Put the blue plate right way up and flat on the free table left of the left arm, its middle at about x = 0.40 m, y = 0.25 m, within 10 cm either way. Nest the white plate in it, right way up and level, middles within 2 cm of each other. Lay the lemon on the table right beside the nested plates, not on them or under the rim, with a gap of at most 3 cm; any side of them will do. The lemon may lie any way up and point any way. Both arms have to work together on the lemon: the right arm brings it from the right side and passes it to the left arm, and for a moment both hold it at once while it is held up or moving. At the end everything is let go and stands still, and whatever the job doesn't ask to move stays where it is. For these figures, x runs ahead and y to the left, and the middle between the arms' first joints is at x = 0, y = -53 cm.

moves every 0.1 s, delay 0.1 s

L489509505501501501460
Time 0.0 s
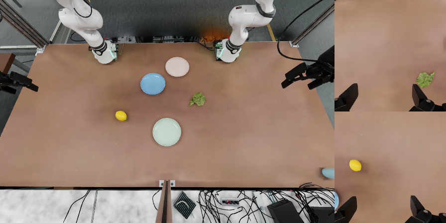C570 R350619315504600503401504490090e359563429 L614608310500600494400501507090e622562429

L479517510501503503460
L460531518502506505460
L445541525502507507460
L436548533502509508475
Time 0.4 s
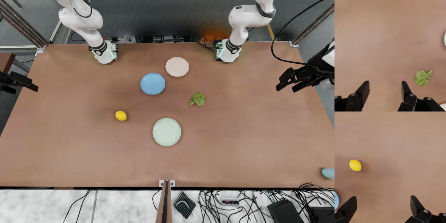C570 R350619315504600503401504490090e359563429 L602618312496600498401496512039e621562431

L434549539502509508486
L435549542502509509500
L436548543502508509500
L437548542502508509500
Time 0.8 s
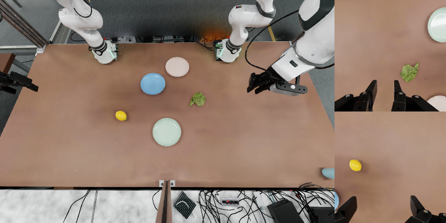C570 R350619315504600503401504490090e359563429 L581634322488599504403488521032e619561434

L438548540502509509500
L438548539501509509500
L438548538501510510500
L438548537501510510500
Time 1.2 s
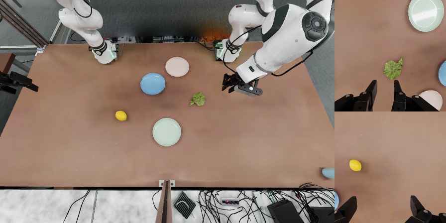C570 R350619315504600503401504490090e359563429 L561650333480598509407479529032e617561436

L438548536502510510500
L437549534502510509500
L435550531503510509500
L434552529503510510500
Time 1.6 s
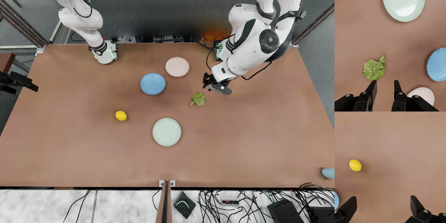C570 R350619315504600503401504490090e359563429 L542665344474595514412470537032e613562433

L433553527503510510500
L433553527503510510500
L432553527503510510500
L432552527503510510500
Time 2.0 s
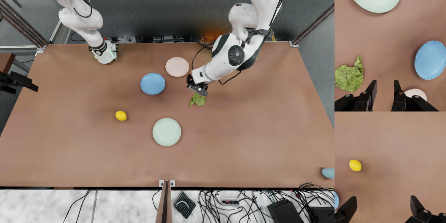C570 R350619315504600503401504490090e359563429 L525679352468593520418462543032e608565427

L431552527503510510500
L431552526504509510500
L430553524504509510500
L434554521503507509500
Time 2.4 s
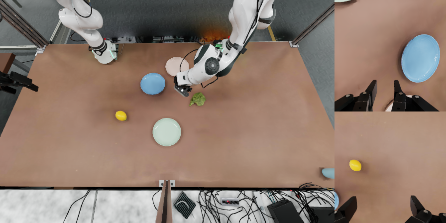C570 R350619315504600503401504490090e359563429 L505698364464589528426454550032e600573415

L437556519503506508500
L449548515502504507500
L460540511501503506500
L474523503500501505500
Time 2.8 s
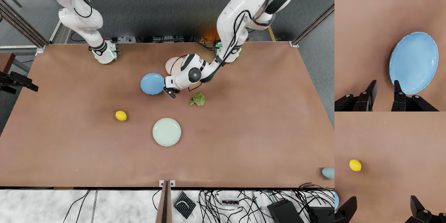C570 R350619315504600503401504490090e359563429 L492714371462587532430450551032e593582407

L483508498500500504500
L489498496499500503500
L492493496499500503500
L493494497
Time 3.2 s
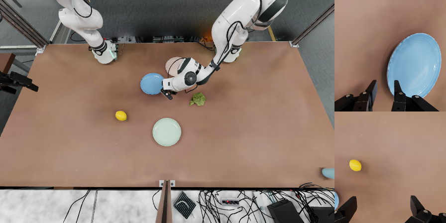C570 R350619315504600503401504490090e359563429 L490716370461586532431449551032e590585405

L494495499
L495496500
L497497500
L498498500
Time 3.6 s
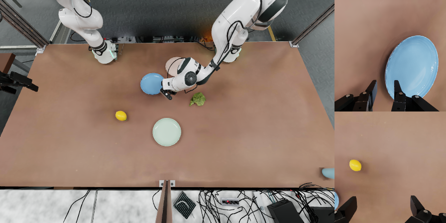C570 R350619315504600503401504490090e359563429 L489715370459585532432448552032e590585405

hold
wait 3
L499509506
L497517511
L494526515
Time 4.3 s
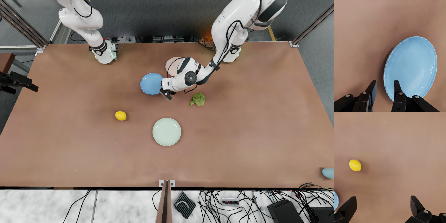C570 R350619315504600503401504490090e359563429 L488715370459585531432448552032e589586405

L493531517
L494529514
L494526510
L495521507
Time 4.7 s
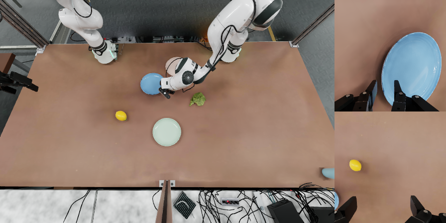C570 R350619315504600503401504490090e359563429 L486722375459586531432449552032e587588404

L494517505
L494514503
L493513503
L492513502
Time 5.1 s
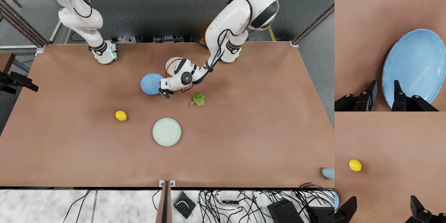C570 R350619315504600503401504490090e359563429 L485726376459586531432449552032e585590403

L492514502
L491514502
L492513502
L494510501
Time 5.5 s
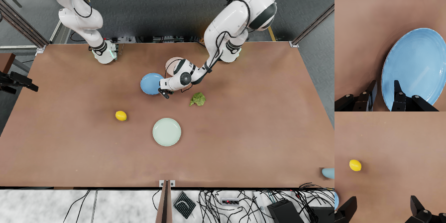C570 R350619315504600503401504490090e359563429 L484728377459586531432449552032e585591402

L495508500
L496506499
L496505499
L496505499
L497505499
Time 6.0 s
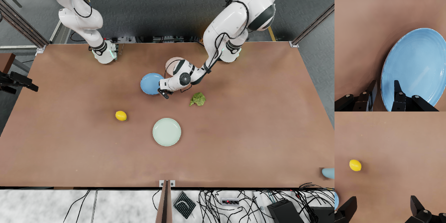C570 R350619315504600503401504490090e359563429 L484729377459586531432449552032e584593402

L497504500
L498503500
hold
hold
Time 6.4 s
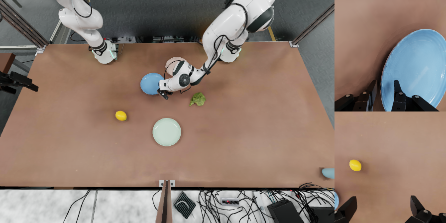C570 R350619315504600503401504490090e359563429 L483730377459585532432448551032e584594401

hold
L502499500
L502499500
L502499500
L502499500
L502499500
L502499500
L502499500
L502499500500501499468
L502500499500501499468
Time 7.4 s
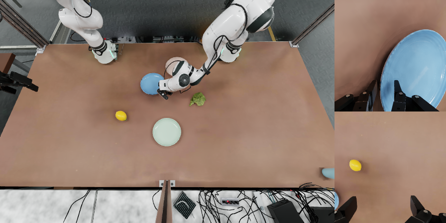C570 R350619315504600503401504490090e359563429 L483730377459585532432448552030e583594401

L503500499500500499470
L502501499500500500486
L502500499500500500495
L502500499500500500495
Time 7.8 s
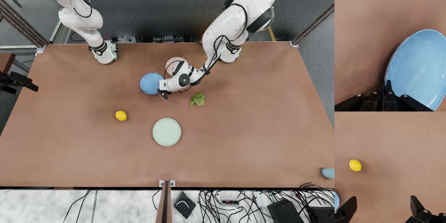C570 R350619315504600503401504490090e359563429 L483730377459586531432448552005e584593401

L502500500500500500495
L502500500
L502484500
L502467500
L502454501
L503446504
L506457506
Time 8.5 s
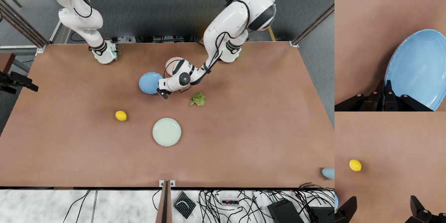C570 R350619315504600503401504490090e359563429 L481720375457585531434448553005e585590403

L508473508502499497495
L509487509502499497495
L508496508502499497495
L507498507502499498495
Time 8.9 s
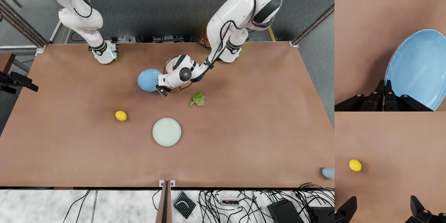C570 R350619315504600503401504490090e359563429 L482716376458585531433448553005e587586406

L506497506502499498495
L505496504
L504495503
L503495501
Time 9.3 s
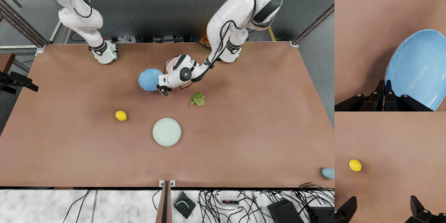C570 R350619315504600503401504490090e359563429 L483716377459585532432448552005e587586406

L502497501
hold
hold
hold
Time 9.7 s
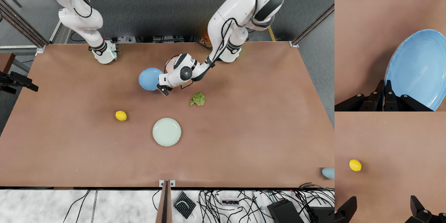C570 R350619315504600503401504490090e359563429 L484715377459586532432448552005e588585407

L499501499
L498501499
L498501499
L498501499
L498501499
L498501499
L498501499
L512499494500499500495
L526498488
L551495480500497500495
L571491476500497500495
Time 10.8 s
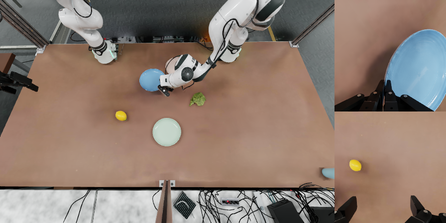C570 R350619315504600503401504490090e359563429 L488716374459586531431449551005e591583406

L585487476500497501495
L591484478500496501495
L591483482500496502495
L590483485500496502495
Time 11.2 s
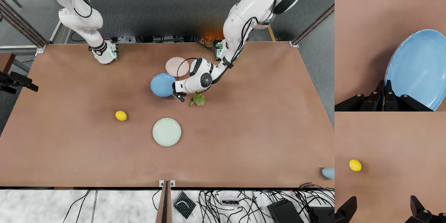C570 R350619315504600503401504490090e359563429 L514714363459586529428449548005e602578407

L588484486500496502495
L588486486499496501495
L587487485499495501495
L586487486499495502495
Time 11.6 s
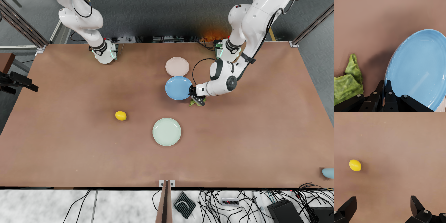C570 R350619315504600503401504490090e359563429 L542712356458586528426450544005e612571412

L585487487499495502495
L584487487499495503495
L584488488499496503495
L585489489499496502495
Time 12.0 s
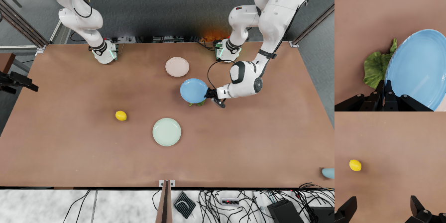C570 R350619315504600503401504490090e359563429 L570710351456586526423449539005e619568416

L586491491499497502495
L587492492498497501495
L587493493498497501495
L587493494498497501495
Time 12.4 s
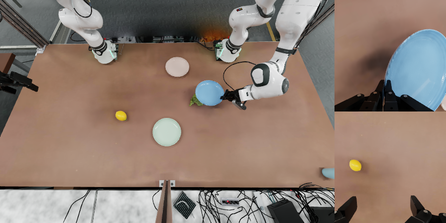C570 R350619315504600503401504490090e359563429 L598709347455586523421449535005e626567418

L586493494499497501495
L586493493499498502495
L586495492498498502495
L587498492498498502495
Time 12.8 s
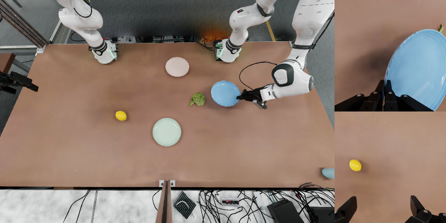C570 R350619315504600503401504490090e359563429 L625707347454586520419450531005e633567418

L587503493499498502495
L588507493500498502495
L589510494500498502495
L590512494500498502495
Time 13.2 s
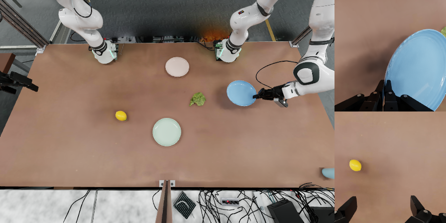C570 R350619315504600503401504490090e359563429 L656707348453587517418450527005e642570416

L590513496500498502495
L591513498500498502495
L591515500500499501495
L592516502500499501495
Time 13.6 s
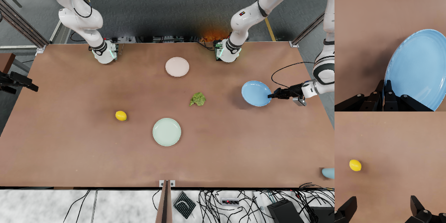C570 R350619315504600503401504490090e359563429 L683709350452587514416450522005e652576412

L587526502500499501495
L582535502
L560548499500501502495
L541556496
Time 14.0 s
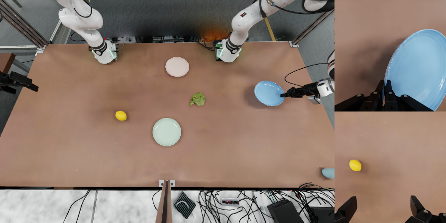C570 R350619315504600503401504490090e359563429 L705715353451587512416450519005e661584408

L521553493500503502495
L509546490499503501495
L505529488498502500516
L504516488497502500516
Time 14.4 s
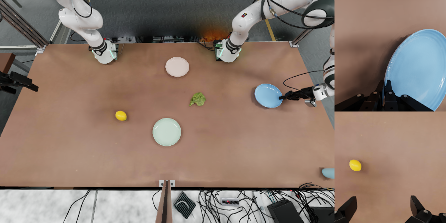C570 R350619315504600503401504490090e359563429 L709728354450585515417448518006e668594403

L504507488496502500516
L504504489496502500500
L509495489497501500500
L513487488497501500500
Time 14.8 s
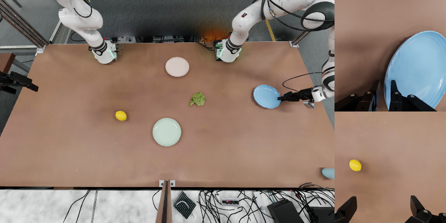C570 R350619315504600503401504490090e359563429 L710728353451586515416449519021e669595402

L519474488
L523464490
L523464493
L520467495
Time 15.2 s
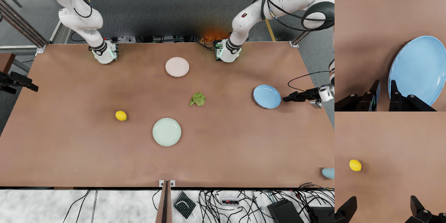C570 R350619315504600503401504490090e359563429 L716719349451586513416449520021e669595403

L512479498
L506489500
L501496501
L499499502
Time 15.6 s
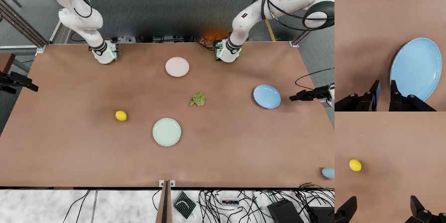C570 R350619315504600503401504490090e359563429 L718715348450586512417449521021e670595404

L499499502
L500499502
L500499502
hold
hold
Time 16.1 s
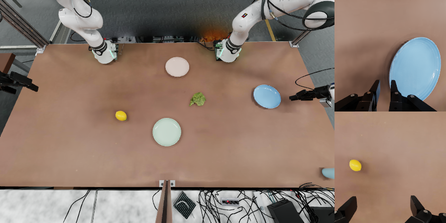C570 R350619315504600503401504490090e359563429 L718715349450586513417448521021e670595404

hold
hold
hold
hold
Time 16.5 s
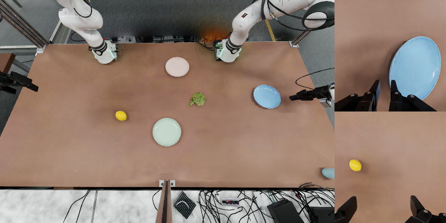C570 R350619315504600503401504490090e359563429 L718715349451586513417449521021e670595404

hold
hold
L488498494500502500511
L475496488500503500511
L453492479500506500509
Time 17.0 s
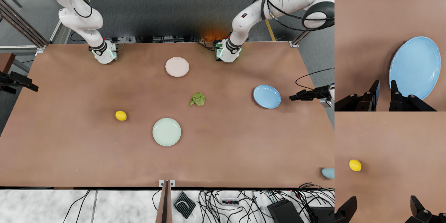C570 R350619315504600503401504490090e359563429 L716715347451586515417449523032e667594403

L434487474500507500500
L419484473500508500500
L413482475499507499500
L413483479499507498500
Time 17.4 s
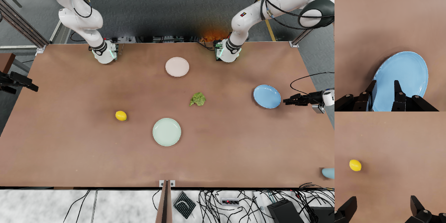C570 R350619315504600503401504490090e359563429 L696712338451585520421447530032e661591401

L414484483499507498500
L414485488499507498500
L415487490498508498500
L415488494498508498500
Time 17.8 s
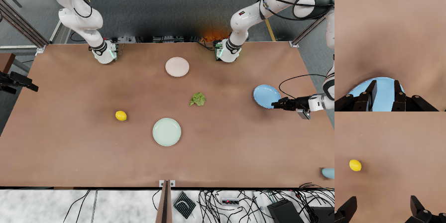C570 R350619315504600503401504490090e359563429 L667707331453584525425447539032e649583401

L414489497498508498500
L414490502498508498500
L414490505498508498500
L415491510498508498500
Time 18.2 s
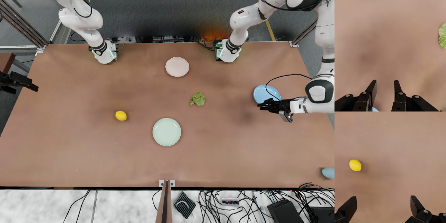C570 R350619315504600503401504490090e359563429 L640704329456584531430446547032e640578403

L415492513498508498500
L416493519498508498500
L416494523498508498500
L417495528497507498500
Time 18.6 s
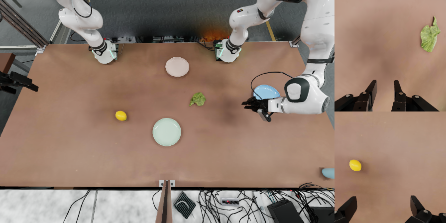C570 R350619315504600503401504490090e359563429 L617702333460584536436446554032e632575406

L418495532497507498500
L420496537497507499500
L422497541497506500500
L424498545497506500500
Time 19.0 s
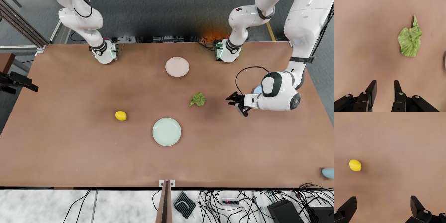C570 R350619315504600503401504490090e359563429 L592702342466585541442447562032e624571411

L426499549497505500500
L429500553497505501500
L431501556497505501500
L435502560497505500500
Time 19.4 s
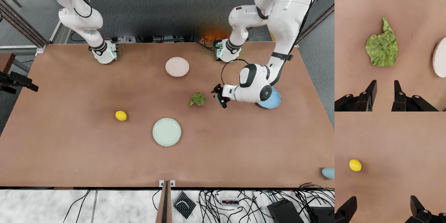C570 R350619315504600503401504490090e359563429 L567703360470584545451446568032e617568417

L438502562497504500500
L440503564496504500500
L443504566496504500500
L446508567496504500500
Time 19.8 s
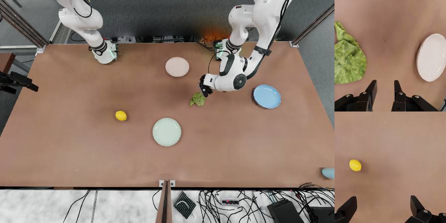C570 R350619315504600503401504490090e359563429 L550705376474584547457446572032e612567421

L449511567497503500500
L454519563497502500500
L459526558497501500500
L470530544
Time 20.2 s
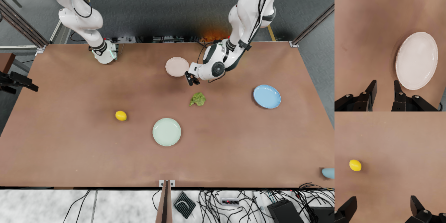C570 R350619315504600503401504490090e359563429 L533710399478585547463448577032e606566425

L478532532
L486525517500496501500
L491517507500496501500
L494509501500495501500
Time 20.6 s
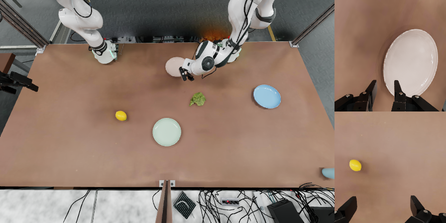C570 R350619315504600503401504490090e359563429 L531716405479586547464448577032e604567423

L494504499499496501500
L493502499499496501500
L493502499499496501500
L494501500500496501500
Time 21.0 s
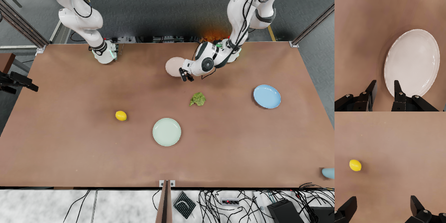C570 R350619315504600503401504490090e359563429 L530717404478586546463449577032e603568422

L497502501
L499502501
L501502501
L502501500
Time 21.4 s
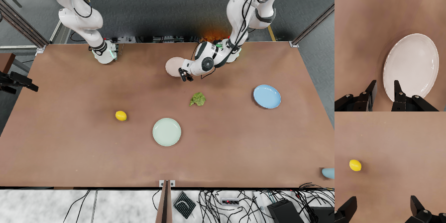C570 R350619315504600503401504490090e359563429 L529717405477586546461448576032e603568422

hold
hold
hold
hold
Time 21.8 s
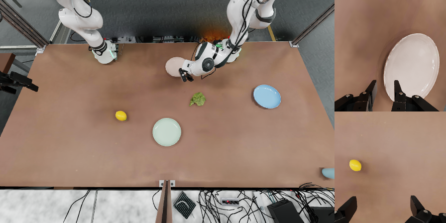C570 R350619315504600503401504490090e359563429 L529717405476585546461448576032e603568421

L499509506
L499517509
L499519510
L497520511
L495519509
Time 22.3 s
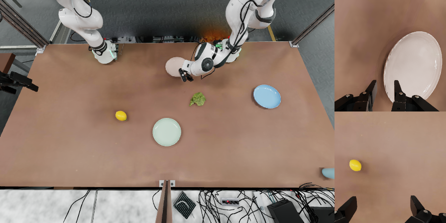C570 R350619315504600503401504490090e359563429 L529721407477586546460448576032e602570419

L494517508
L494514507
L494511506
L494509505
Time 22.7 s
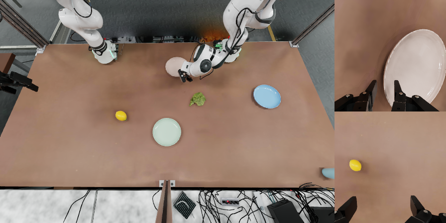C570 R350619315504600503401504490090e359563429 L528726409477586546460448575032e600572416

L494509505
L494509505
L494510505
L495507503
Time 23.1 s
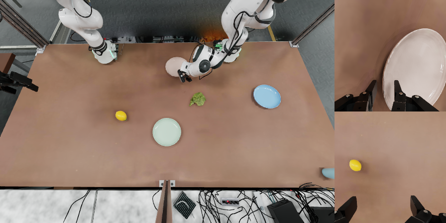C570 R350619315504600503401504490090e359563429 L528728411477586546459448575032e600573415

L495505502
L496503501
L496501500
L496501500
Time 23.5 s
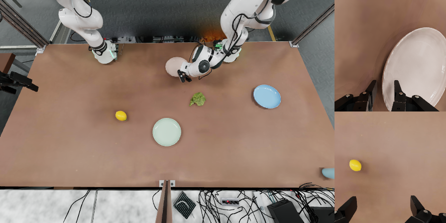C570 R350619315504600503401504490090e359563429 L528729411477586546460448576032e599574414

L496501500
L496501499
L497501499
L498501498
L499501497
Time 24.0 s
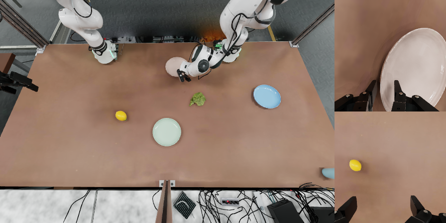C570 R350619315504600503401504490090e359563429 L527729412477586546461448576032e598574414

L500501498
hold
hold
hold
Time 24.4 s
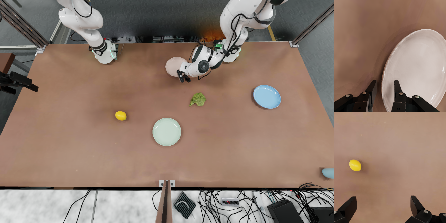C570 R350619315504600503401504490090e359563429 L527729411476586546461448576032e598574414

hold
L501500500500500500468
L501501500500500500468
L501501499500500500471
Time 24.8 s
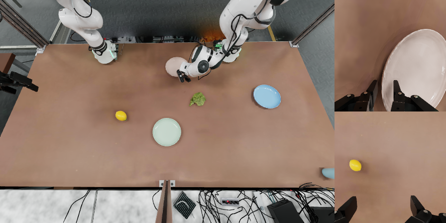C570 R350619315504600503401504490090e359563429 L527729411476586546461448576014e598574413

L501502499500500500486
L501502499500500500494
L501502499500500500494
L501501499500500500494
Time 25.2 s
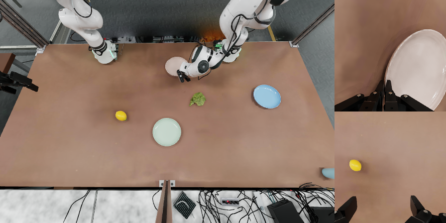C570 R350619315504600503401504490090e359563429 L527730411476586546461448576006e599574414

hold
L501485499
L501468500
L501455500
L503444500
L506452501
L508465502
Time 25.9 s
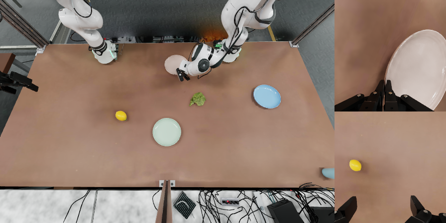C570 R350619315504600503401504490090e359563429 L524719409475585547463447576006e600571419

L510479505499499497495
L512488507500499497495
L512492507500499497495
L511492506500499497495
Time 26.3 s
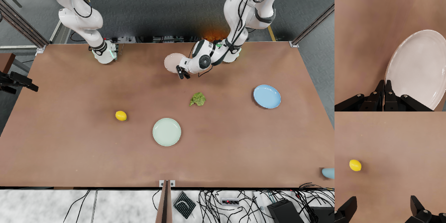C570 R350619315504600503401504490090e359563429 L524717410475585547463447577006e602568423

L509491504
L507492502
L505494501
L503497500
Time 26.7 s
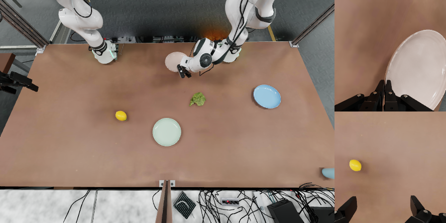C570 R350619315504600503401504490090e359563429 L527715411476585546461448576006e603567425

hold
L499502499
L498502499
L498503499
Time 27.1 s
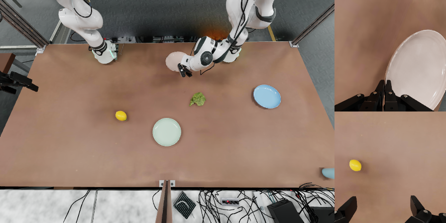C570 R350619315504600503401504490090e359563429 L527714411477586546461449577006e604566427

L498503499
L498503499
L498503499
L498503499
L498502499
L506501488501498500495
L514499476501495500495
L528496457501492500495
L539493444501490501495
L548490435500488501495
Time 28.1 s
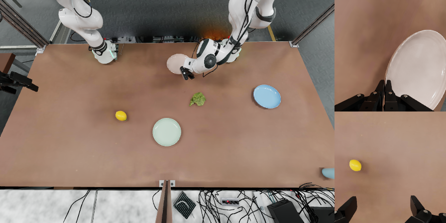C570 R350619315504600503401504490090e359563429 L534715402474586544455449573006e606566425

L553487432500488502495
L555484434500487501495
L556483436499487501495
L557482439499487501495
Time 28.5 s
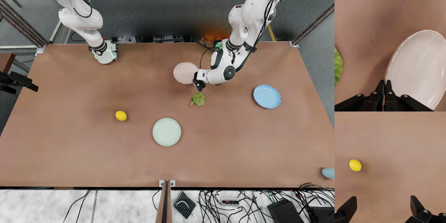C570 R350619315504600503401504490090e359563429 L551713380468585541444448565006e612566422

L559482442499487501495
L561482445499487501495
L563483446499486501495
L566484449499486502495
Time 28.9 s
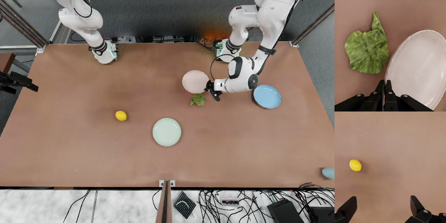C570 R350619315504600503401504490090e359563429 L570710362462586535434448555006e618566420

L567486452499485502495
L570488456499485502495
L571490458499485501495
L573492463500485501495
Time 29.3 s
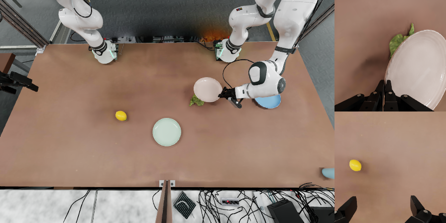C570 R350619315504600503401504490090e359563429 L596706347456586525424449540006e625567419

L575494466500485502495
R510512501500499500500 L577496472500484502495
R519524502500498500500 L579498476500484502495
R536544504499496501500 L581499484500484502495
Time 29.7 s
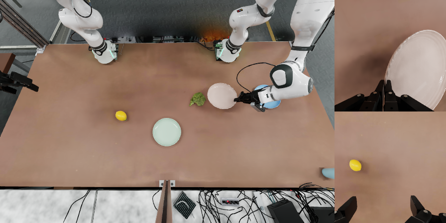C570 R352622314504600503401504489090e360563429 L621704339452586516418449525006e632568417

R549559507499495501500 L581499489500485502495
R557568512499495501500 L582500496499485502495
R559571518499495502500 L582500501499485501495
R558570520498495502500 L581500508499485501495
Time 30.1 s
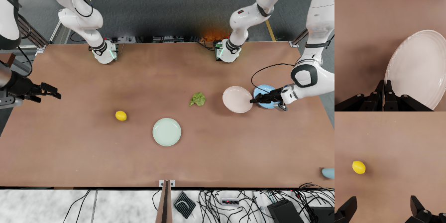C570 R367640313504600504402504483090e362563429 L644704339450586509415449511006e638569417

R556568521498495502500 L579500512499486502495
R553567521498495503500 L577501518499486502495
R552567519498496503500 L577502522499487502495
R549569515498496503500 L576503526499487502495
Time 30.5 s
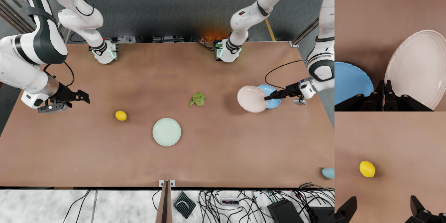C570 R386662317503600503403504477090e365564429 L670705345449586500414449496006e645570418

R548573511498496503500 L575504529498488502495
R543579508498496503500 L573506533498488501495
R540584506499496503500 L572508535498488501495
R531585504499497503500 L565517532498490501495
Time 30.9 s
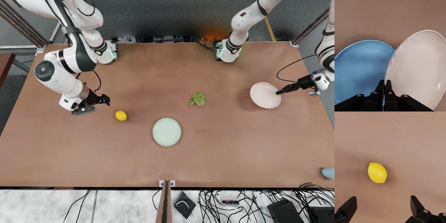C570 R401684320502600501404502472090e369566423 L693706358450586493415449483006e653572419

R525585502499497502500 L559526528498491502495
R515571500 L540533515498494502495
R508557500 L524537503497496502495
R503533499 L511527493497499501495
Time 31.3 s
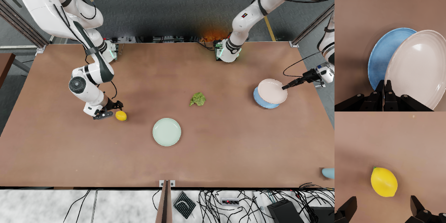C570 R408708321501600501405501469090e372572413 L708714368450586490418449475006e660576418

R500514499 L505516488497500500495
R500502499 L505506487496500499495
R499497498 L504500486495500499495
R499497499 L503499487495500499495
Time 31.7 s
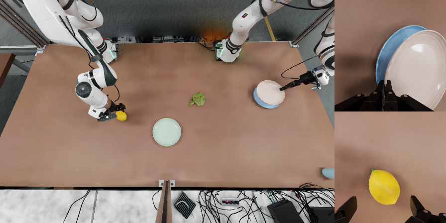C570 R408712321501600501405502469090e373575409 L709718368449585490418448475006e663579416

R499497499 L502499488496500499495
R500498500 L502500491497500499495
R500498501 L501501495
R501498501 L501502498
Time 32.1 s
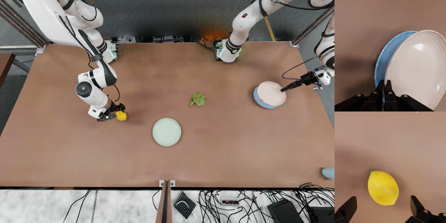C570 R408712321500600500405500469090e373575409 L709718365449585487418447477006e663580415

R500498501 L501502501
R500498501 L501502502
R499498501 L501501502
R499498501
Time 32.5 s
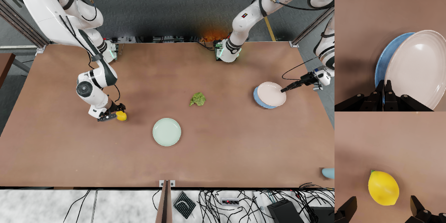C570 R408711320500600500405500469090e373574409 L709718365449585487418448477006e663580415

R499499502
R499500502
R499500502
R499500502
R501511504501498500500 L500509500
R502522506501496500500 L499518500
R503532505500495500500 L499520500
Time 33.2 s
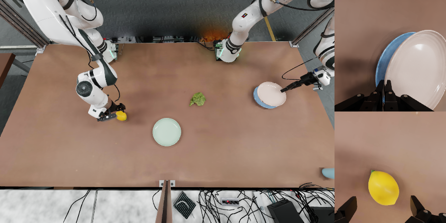C570 R408712321500600500405500469090e373575409 L709719365450585487418448477006e663580415

R505539502500495500500 L499519500
R505544499500496499500 L499512499
R504546497 L500506497
R503542495 L501501496500500500516
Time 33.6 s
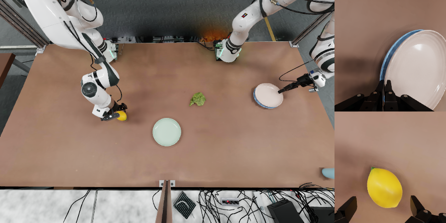C570 R409722324500600500406500466090e374578405 L709724366449585488418448476006e665582413

R501538494 L501499496500500500516
R501528493 L500499497500500500515
R500519491 L499500498
R500512490 L504491500
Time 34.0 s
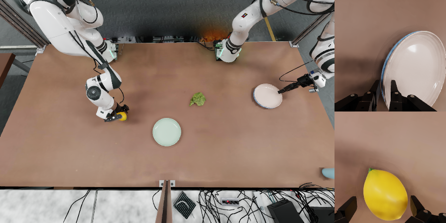C570 R409728325500600501406500465090e374580402 L709724366450586487418448477021e665583413

R500509490 L510482502
R500508490 L517469504
R500509491 L522458509
R501509492 L521456513
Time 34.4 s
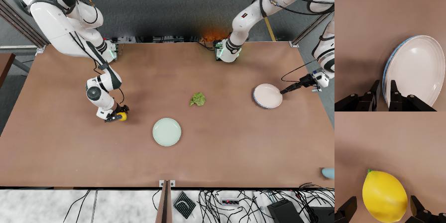C570 R409728324500600500406500465090e375581401 L713720364450586486417448478021e665582413

R501508494 L518457515
R501506496 L509469514503500501500
R501503498 L502480512503500502500
L497488511503500502500
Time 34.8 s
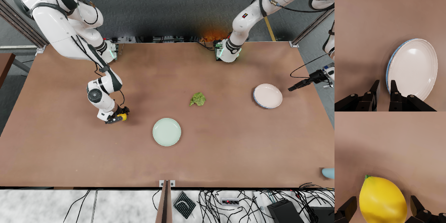C570 R409731322500600500406500465090e375583399 L719711365450585485418448478021e665581416

R500497501 L496492511504500501500
R499497501 L496492511504500501500
R499497502 L496492511504500501500
R499497502 L497492509
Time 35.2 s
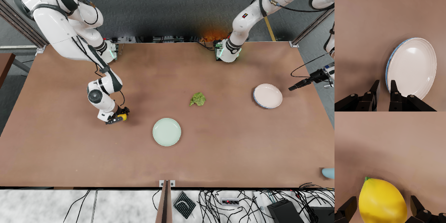C570 R409731321500600500407500464090e375583399 L718711366449585487418448477021e665580416

R499497502 L498493506
R499497502 L499495504
R499497502 L498497502
R499497502 L498500501
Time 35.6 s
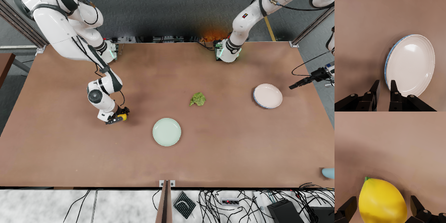C570 R409731321500600500407500464090e375583399 L719709367449585488418448476021e665580417

R499497502 L497502500
R499497502 L497502500
R499497502 L498502499
R499498503
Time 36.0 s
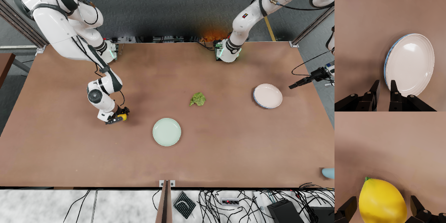C570 R409730321500600500407500464090e375583399 L718709368449585488418447476021e665579417

R499499503
R499500504
R499500503
R500500502
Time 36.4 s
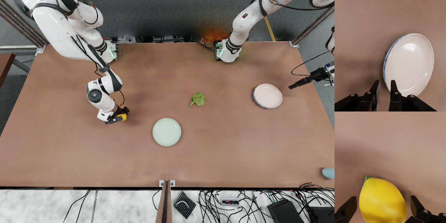C570 R409730322500600500407500464090e375583400 L718709368449585488418447476021e665579417

hold
hold
hold
hold
hold
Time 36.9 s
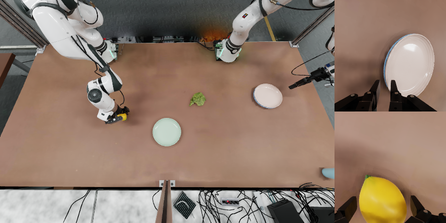C570 R409730322500600500407500464090e375583400 L718709367449585488418448476021e665579417

hold
R500500500500500500460 L485496497497502502540
R500500500500500500460 L471491494495503504540
R500500500500500500460 L448484489491506507540
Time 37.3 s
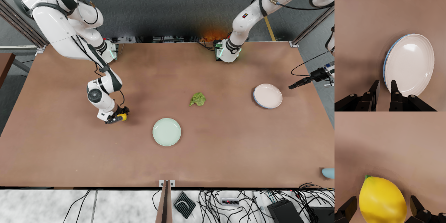C570 R409730322500600500407500464074e375583400 L716709367448585488418447477035e663578418

R500500500500500500460 L430477485488508509540
R500500501500500500460 L417472482485510511540
R500500501500500500460 L409468482484510512531
R500486501500500500460 L407468482483510512519
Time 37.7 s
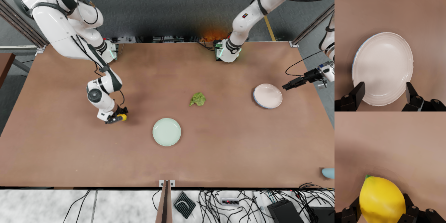C570 R409730322500600500407500464067e375582400 L695704362440578485422438490083e657573422

R500471501 L407468482483510512507
R509448501501501497490 L408469482483510512500
R518430503502502494490 L409470481484510513500
R539427506504503486490 L410470481484510513500
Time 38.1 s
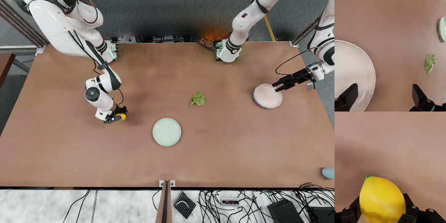C570 R412717322504600501406504466067e374577406 L663695356428567481431428510090e647567427

R555432507506504480490 L411471480483510513500
R570449506507505474490 L411471479483510513500
R578464504508506471490 L411471479483510513500
R583475500509507469490 L412471479483510513500
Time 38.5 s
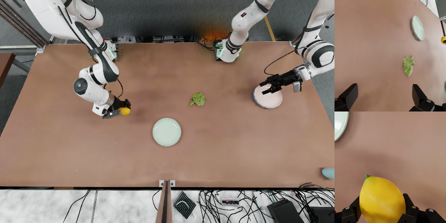C570 R430701326526596506408527472067e372573412 L639690352419556481441423525090e641564429

R586479498510507469490 L412471478483510513500
R588480496510507468490 L413471478483510513500
R591480493510508467490 L413471478483510513500
R592480492510508466490 L413472477482510513500
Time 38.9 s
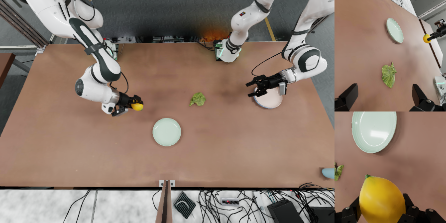C570 R455693330556582511420557483067e372574410 L612684346412544484454422542090e636563429

R592479490510508466490 L413472477482510514500
R591479489510508466490 L413472476483510514500
R591478487510509465490 L413474475483510514500
R592477486510510465490 L413476473483510515500
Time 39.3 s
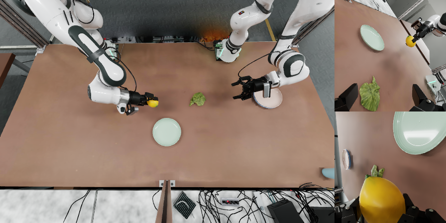C570 R485684333583555513445584496067e372582401 L582676342405531490469426560090e630564426

R591477484510510465490 L413478470483510516500
R591476483510511465490 L416481467484510516500
R591475482511511465490 L418483465485510517500
R587477481511511466490 L432487466487508515500
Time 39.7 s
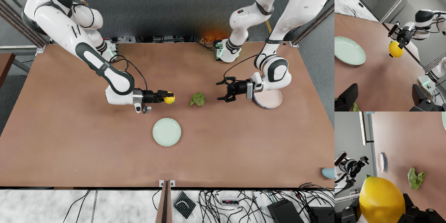C570 R508677336596527511472596506067e374592392 L559672339402521496482432571090e627565422

R585479480511511467490 L445489468489506514500
R571484479510510472490 L467493472493502511500
R557488478509509476490 L483494476495500509500
R534494476506507484490 L493494479497499507500
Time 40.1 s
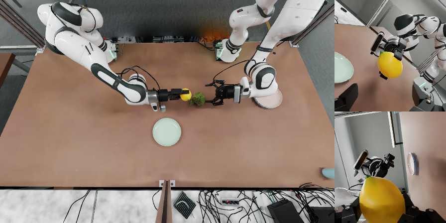C570 R531671337600500506499599515067e380607383 L546671336401515501491436576090e626569415

R517497475504506490490 L497493482497499506500
R505497476503505494490 L497493483497498506500
R501497479502504496490 L497493484497499506500
R500497483502504496490 L497495486498499505500
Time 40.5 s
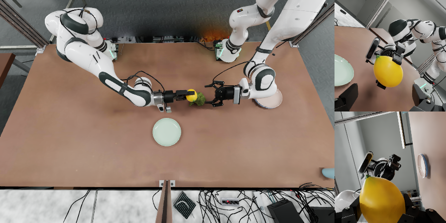C570 R535671334600494503506598516067e383615381 L546669334401512500492437578090e627570413

R500499485502503497490 L498498490499499504500
R500501488502503497490 L499500493
R500502491502502498490 L499501498
R499503494
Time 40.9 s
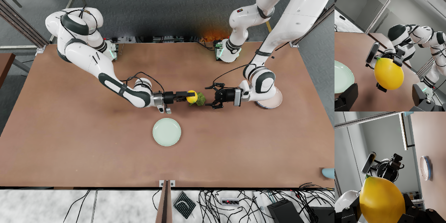C570 R535670332600492501508598518067e383616381 L545669331400509499494438578090e627571410

R499502497 L499499502
L500498502
R500499502 L500498502
R501498503 L501498501
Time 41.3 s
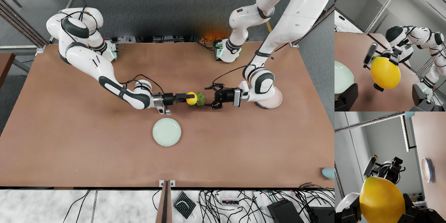C570 R535671330599490500510598519067e382618380 L545670331400509499494438578090e627572410

R500499503 L501498501
R500500502 L501498501
R499501502 L501498502
R499501502 L501498502
R499501502 L501498502
R499501502 L501498502
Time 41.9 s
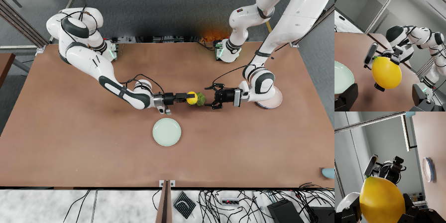C570 R535670330599490500510598519067e382618380 L545669331400509499494438578090e627571410

R499501502 L501499502
R499500502 L501500502
R499500502 L500501503
R500500502 L500502503
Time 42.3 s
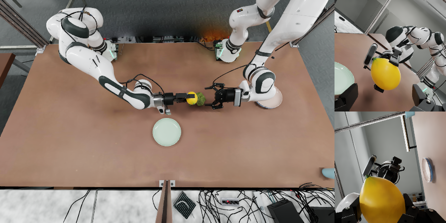C570 R535670330600490500510598518067e382618380 L545669331400509499494438578090e627571411

R500501503 L488503502
R500502503 L476505500
R500502503 L465506499
R500502502 L461507498
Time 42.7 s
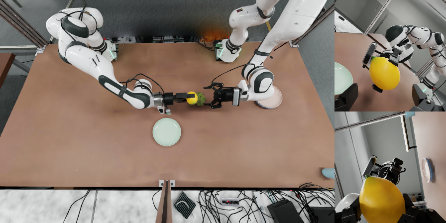C570 R535670331600491500509598518067e382617380 L539669332400509499494437578090e625571411

L469507498
L474507495
L479507493
L481507491
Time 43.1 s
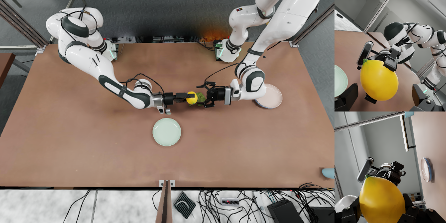C570 R535671331600491501508598518067e382617380 L533669334400510500493437578090e623571411

L482507491
L483507490
L484507489
L484507489
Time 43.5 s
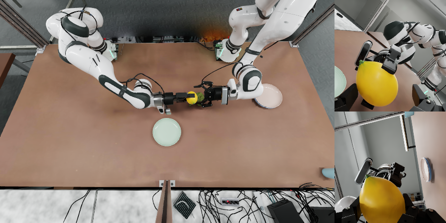C570 R535671331600491501508598518067e382617380 L530670334401511499492437577090e621571411

L483507490
L481507490
L482506491
L484506491
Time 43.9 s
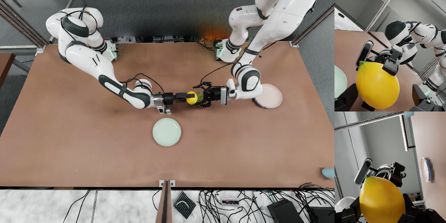C570 R535671331600491501508598518067e382617380 L528670333401511498491437577090e621571411

L486505492499502502500
L487505492499502502500
L487505492499502502500
L488505492
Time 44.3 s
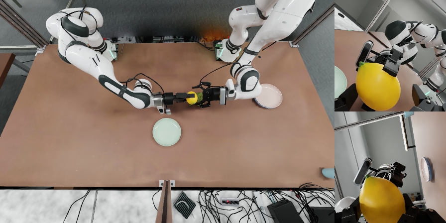C570 R535670331600491501509598518067e382617380 L527670333401511499492437578090e621572409

L489505493
L494506495
L500507496
L504505498
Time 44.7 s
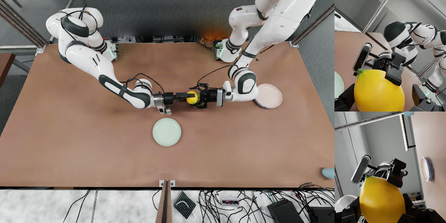C570 R535670331600491501508598518067e383617380 L523671331400509500494438578090e621574407

L505502500
L505500501
L505499502
L504499503
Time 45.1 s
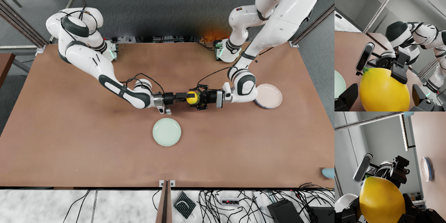C570 R535671331600491501508598518067e382617380 L524672331400509499494438578090e621575406

L503499504
L502498504
L501498504
L501498503
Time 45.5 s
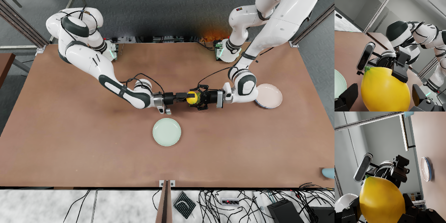C570 R535671331600491501508598518067e382617380 L524672331400509500494438578090e621575406

L501497503
L501497503
L501498503
L501498503
L501499503
hold
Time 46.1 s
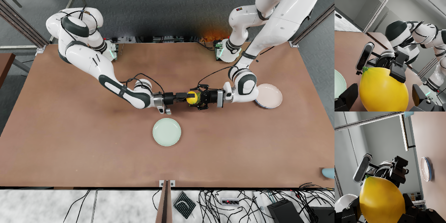C570 R535670331600491501508598518067e382617380 L525672331400510500494438578090e621574406

hold
hold
hold
hold
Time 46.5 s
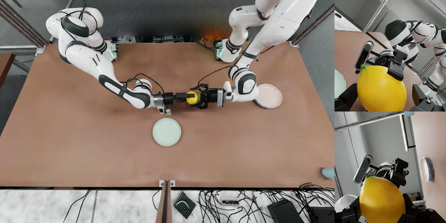C570 R535670331600491501508598518067e382617380 L525672332400510500494438578090e621574407

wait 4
L500500499500499501460
L500500499500500501460
L499500499500500501460
L499499500500500501460
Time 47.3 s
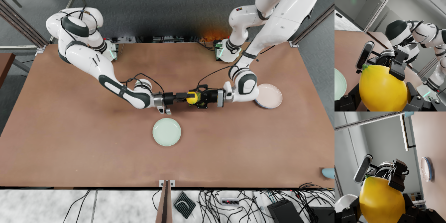C570 R535670331600491501509598518067e382617380 L525672331401510500493438578067e621574407

L498499500500500501460
L498499500500500501460
L498499500500500501460
L498499500
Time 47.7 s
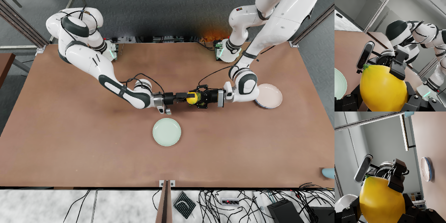C570 R535670331600491501509598518067e382617380 L525672331401510500493438578067e621574407

L498499500
L498499500
L498499500
hold
R500501500500500500523
R499501500500500500523
R499501500500500500523
R499501500500500500517
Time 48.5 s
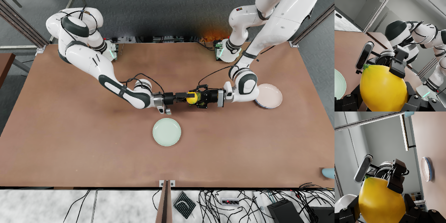C570 R535670331600491501509598518085e382617380 L525671332400508500495438578067e621574407

R485502500500500500505 L515502498
R471504501 L531502497
R449506502 L556502498500500496490
R431505504 L576502500499501492490
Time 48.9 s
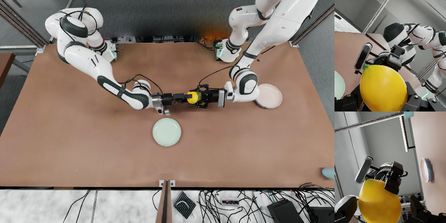C570 R528673328600490500510597520090e376616379 L532671330400508499494438578067e624573408

R431502508 L589508503498504482490
R438499511497499501500 L592511505497505474490
R461496515497499502500 L589513506497506468490
R481495518496498503500 L586515505497506464490
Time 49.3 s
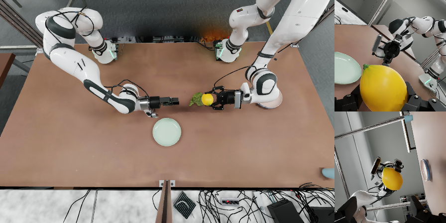C570 R511674326599488498512597521090e367614379 L555675330403525504488441580067e627571412

R495494518496498503500 L584518503496506462490
R501494516496498502500 L585520501495506462490
R500495513496499502500 L586520498495506462490
R499496510496499502500 L588520496495506462490
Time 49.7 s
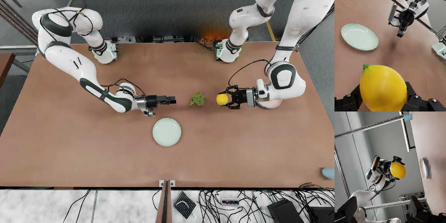C570 R511674329599489500511597521090e365611379 L579682332419558510475450583067e628567419

R498497507497499502500 L589520494495506463490
R498497504 L590519492494506463490
R498499501 L590518491494506463490
R498501499 L590517491494506463490
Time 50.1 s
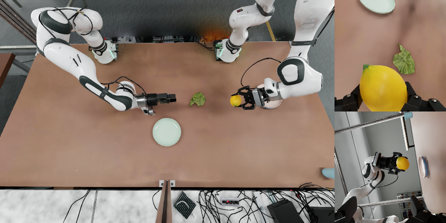C570 R511672331600491502509598518090e365609380 L605690332446583513467464587067e628565422

R499502498 L589515491493506463490
R500502497 L588514491493506464490
R501500498 L587516492493506464490
R501499498 L586519493493507464490
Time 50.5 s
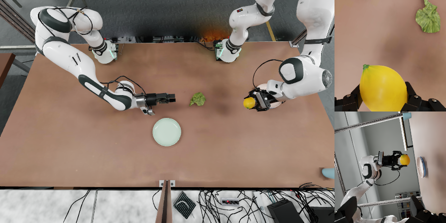C570 R510673331600491501508598518090e365608381 L634697331484598512463482591067e629565422

R502499499 L583529493493507465490
R502500499 L578539492493507467490
L563553490494506474490
L549564489495506480490
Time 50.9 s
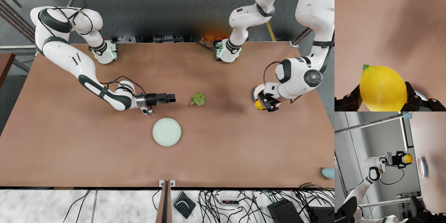C570 R510673331600491501509598518090e365608381 L655706332514599509465497593067e630567419

L531560488496505487490
L519552487496504492490
L510531486496503496490
R501500498 L508512484496502497490
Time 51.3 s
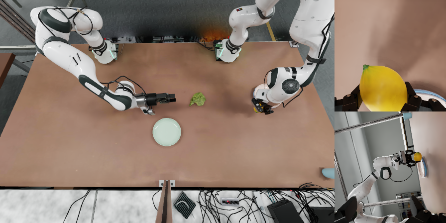C570 R510673331600491501509598518090e365608381 L661724333523597508467500594067e632573409

L508499482496502497490
L508494482496502496490
L507494484496502497490
L507495486497502497490
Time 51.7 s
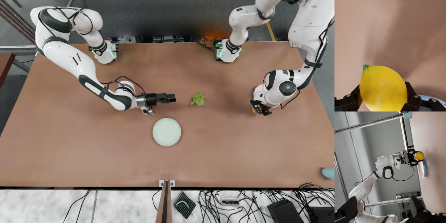C570 R510673331600491501509598518090e365608381 L662724331524597507467502594067e632574407

L505497489497502498490
L503499493
L501501496
L500502499
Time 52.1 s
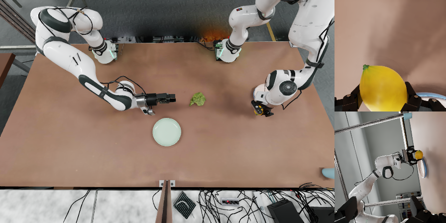C570 R510672331600491501509598518090e365608381 L663723329525597504468504595067e631574407

L500502500
L500502500
hold
hold
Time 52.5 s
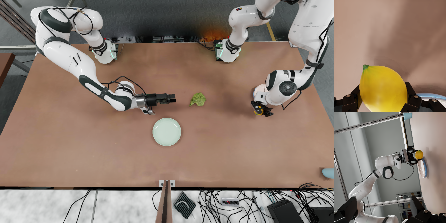C570 R510673331600491501509598518090e365608381 L662724329525597504469504595067e631574406

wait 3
L500509500501501500490
L500519501501502500490
L500521500
L500520500
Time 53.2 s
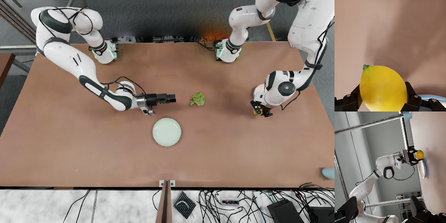C570 R510673331600491501509598519090e365609380 L662727329525597504470504595067e632575405

L501513499
L501506498
L500501498500500499523
L500499499500500499523
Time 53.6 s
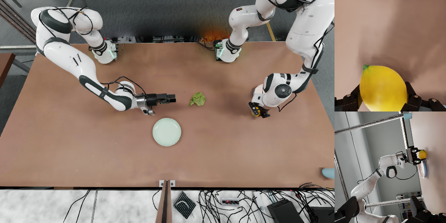C570 R510673331600491501509598518090e365609380 L663730329525597504470503595071e632578402

L500499500500500500523
L500499501500500500515
L500487501
L500475501
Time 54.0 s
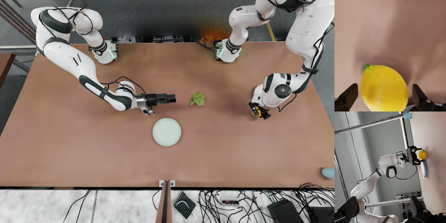C570 R510673331600491501509598518090e365609380 L663730328526597504470504595090e632577403

L499453502
L499433505
L497420508
L494415510
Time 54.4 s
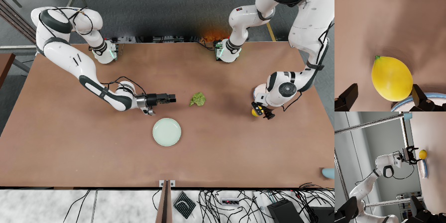C570 R510673331600491501509598518090e365609380 L664715325528596503470506595090e631572410

L493428513502501502500
L492443515502501503500
L492467516502501503500
L492485516502501504500
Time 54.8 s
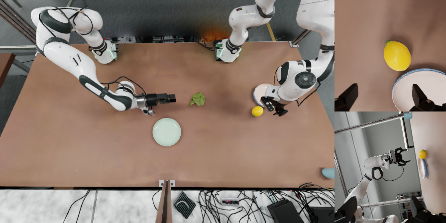C570 R510673331600491501509598518090e365609380 L664699325529596502470507595090e629567419

L492495516503501504500
L492498516503501504500
L493497514503501504500
L493496513502501504500
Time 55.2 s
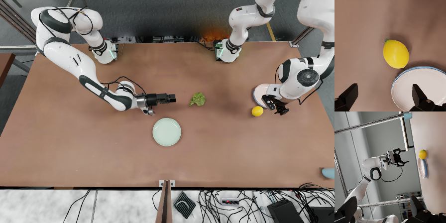C570 R510673331600491501509598518090e365609380 L664699326527596504470505595090e629566421

L495495511502501503500
L497494509
L498495506
L498497502
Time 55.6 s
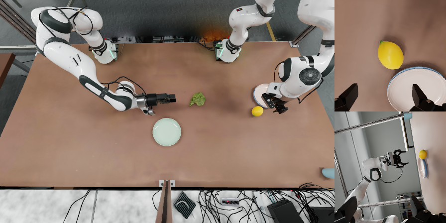C570 R510673331600491501509598518090e365609380 L663697329525597505471503596090e629565423

hold
hold
L501502499
L501502498
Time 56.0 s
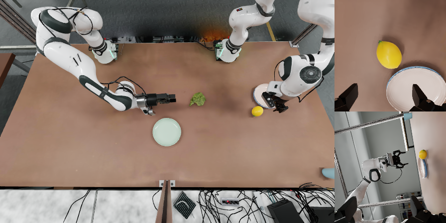C570 R510673331600490501509598518090e365609380 L662697329525597505471503596090e629564424

L501502498
L501502498
L501502498
L501502498
L501502498
L501502498
L501502498
L501502498
L501502498
L501502498
L501501498
L501501498
L501500497
L501500497
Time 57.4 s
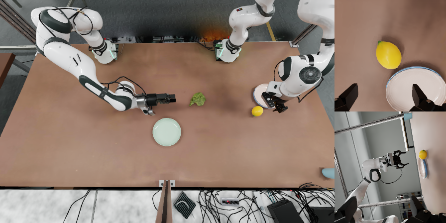C570 R510673331600490501509598518090e365609380 L662698329525597505471503596090e629565424

L501500498
L500500499
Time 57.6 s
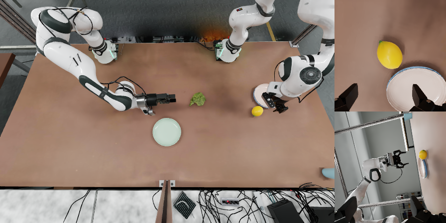C570 R510673331600490501509598518090e365609380 L663697329525597505471503596090e629565423

done
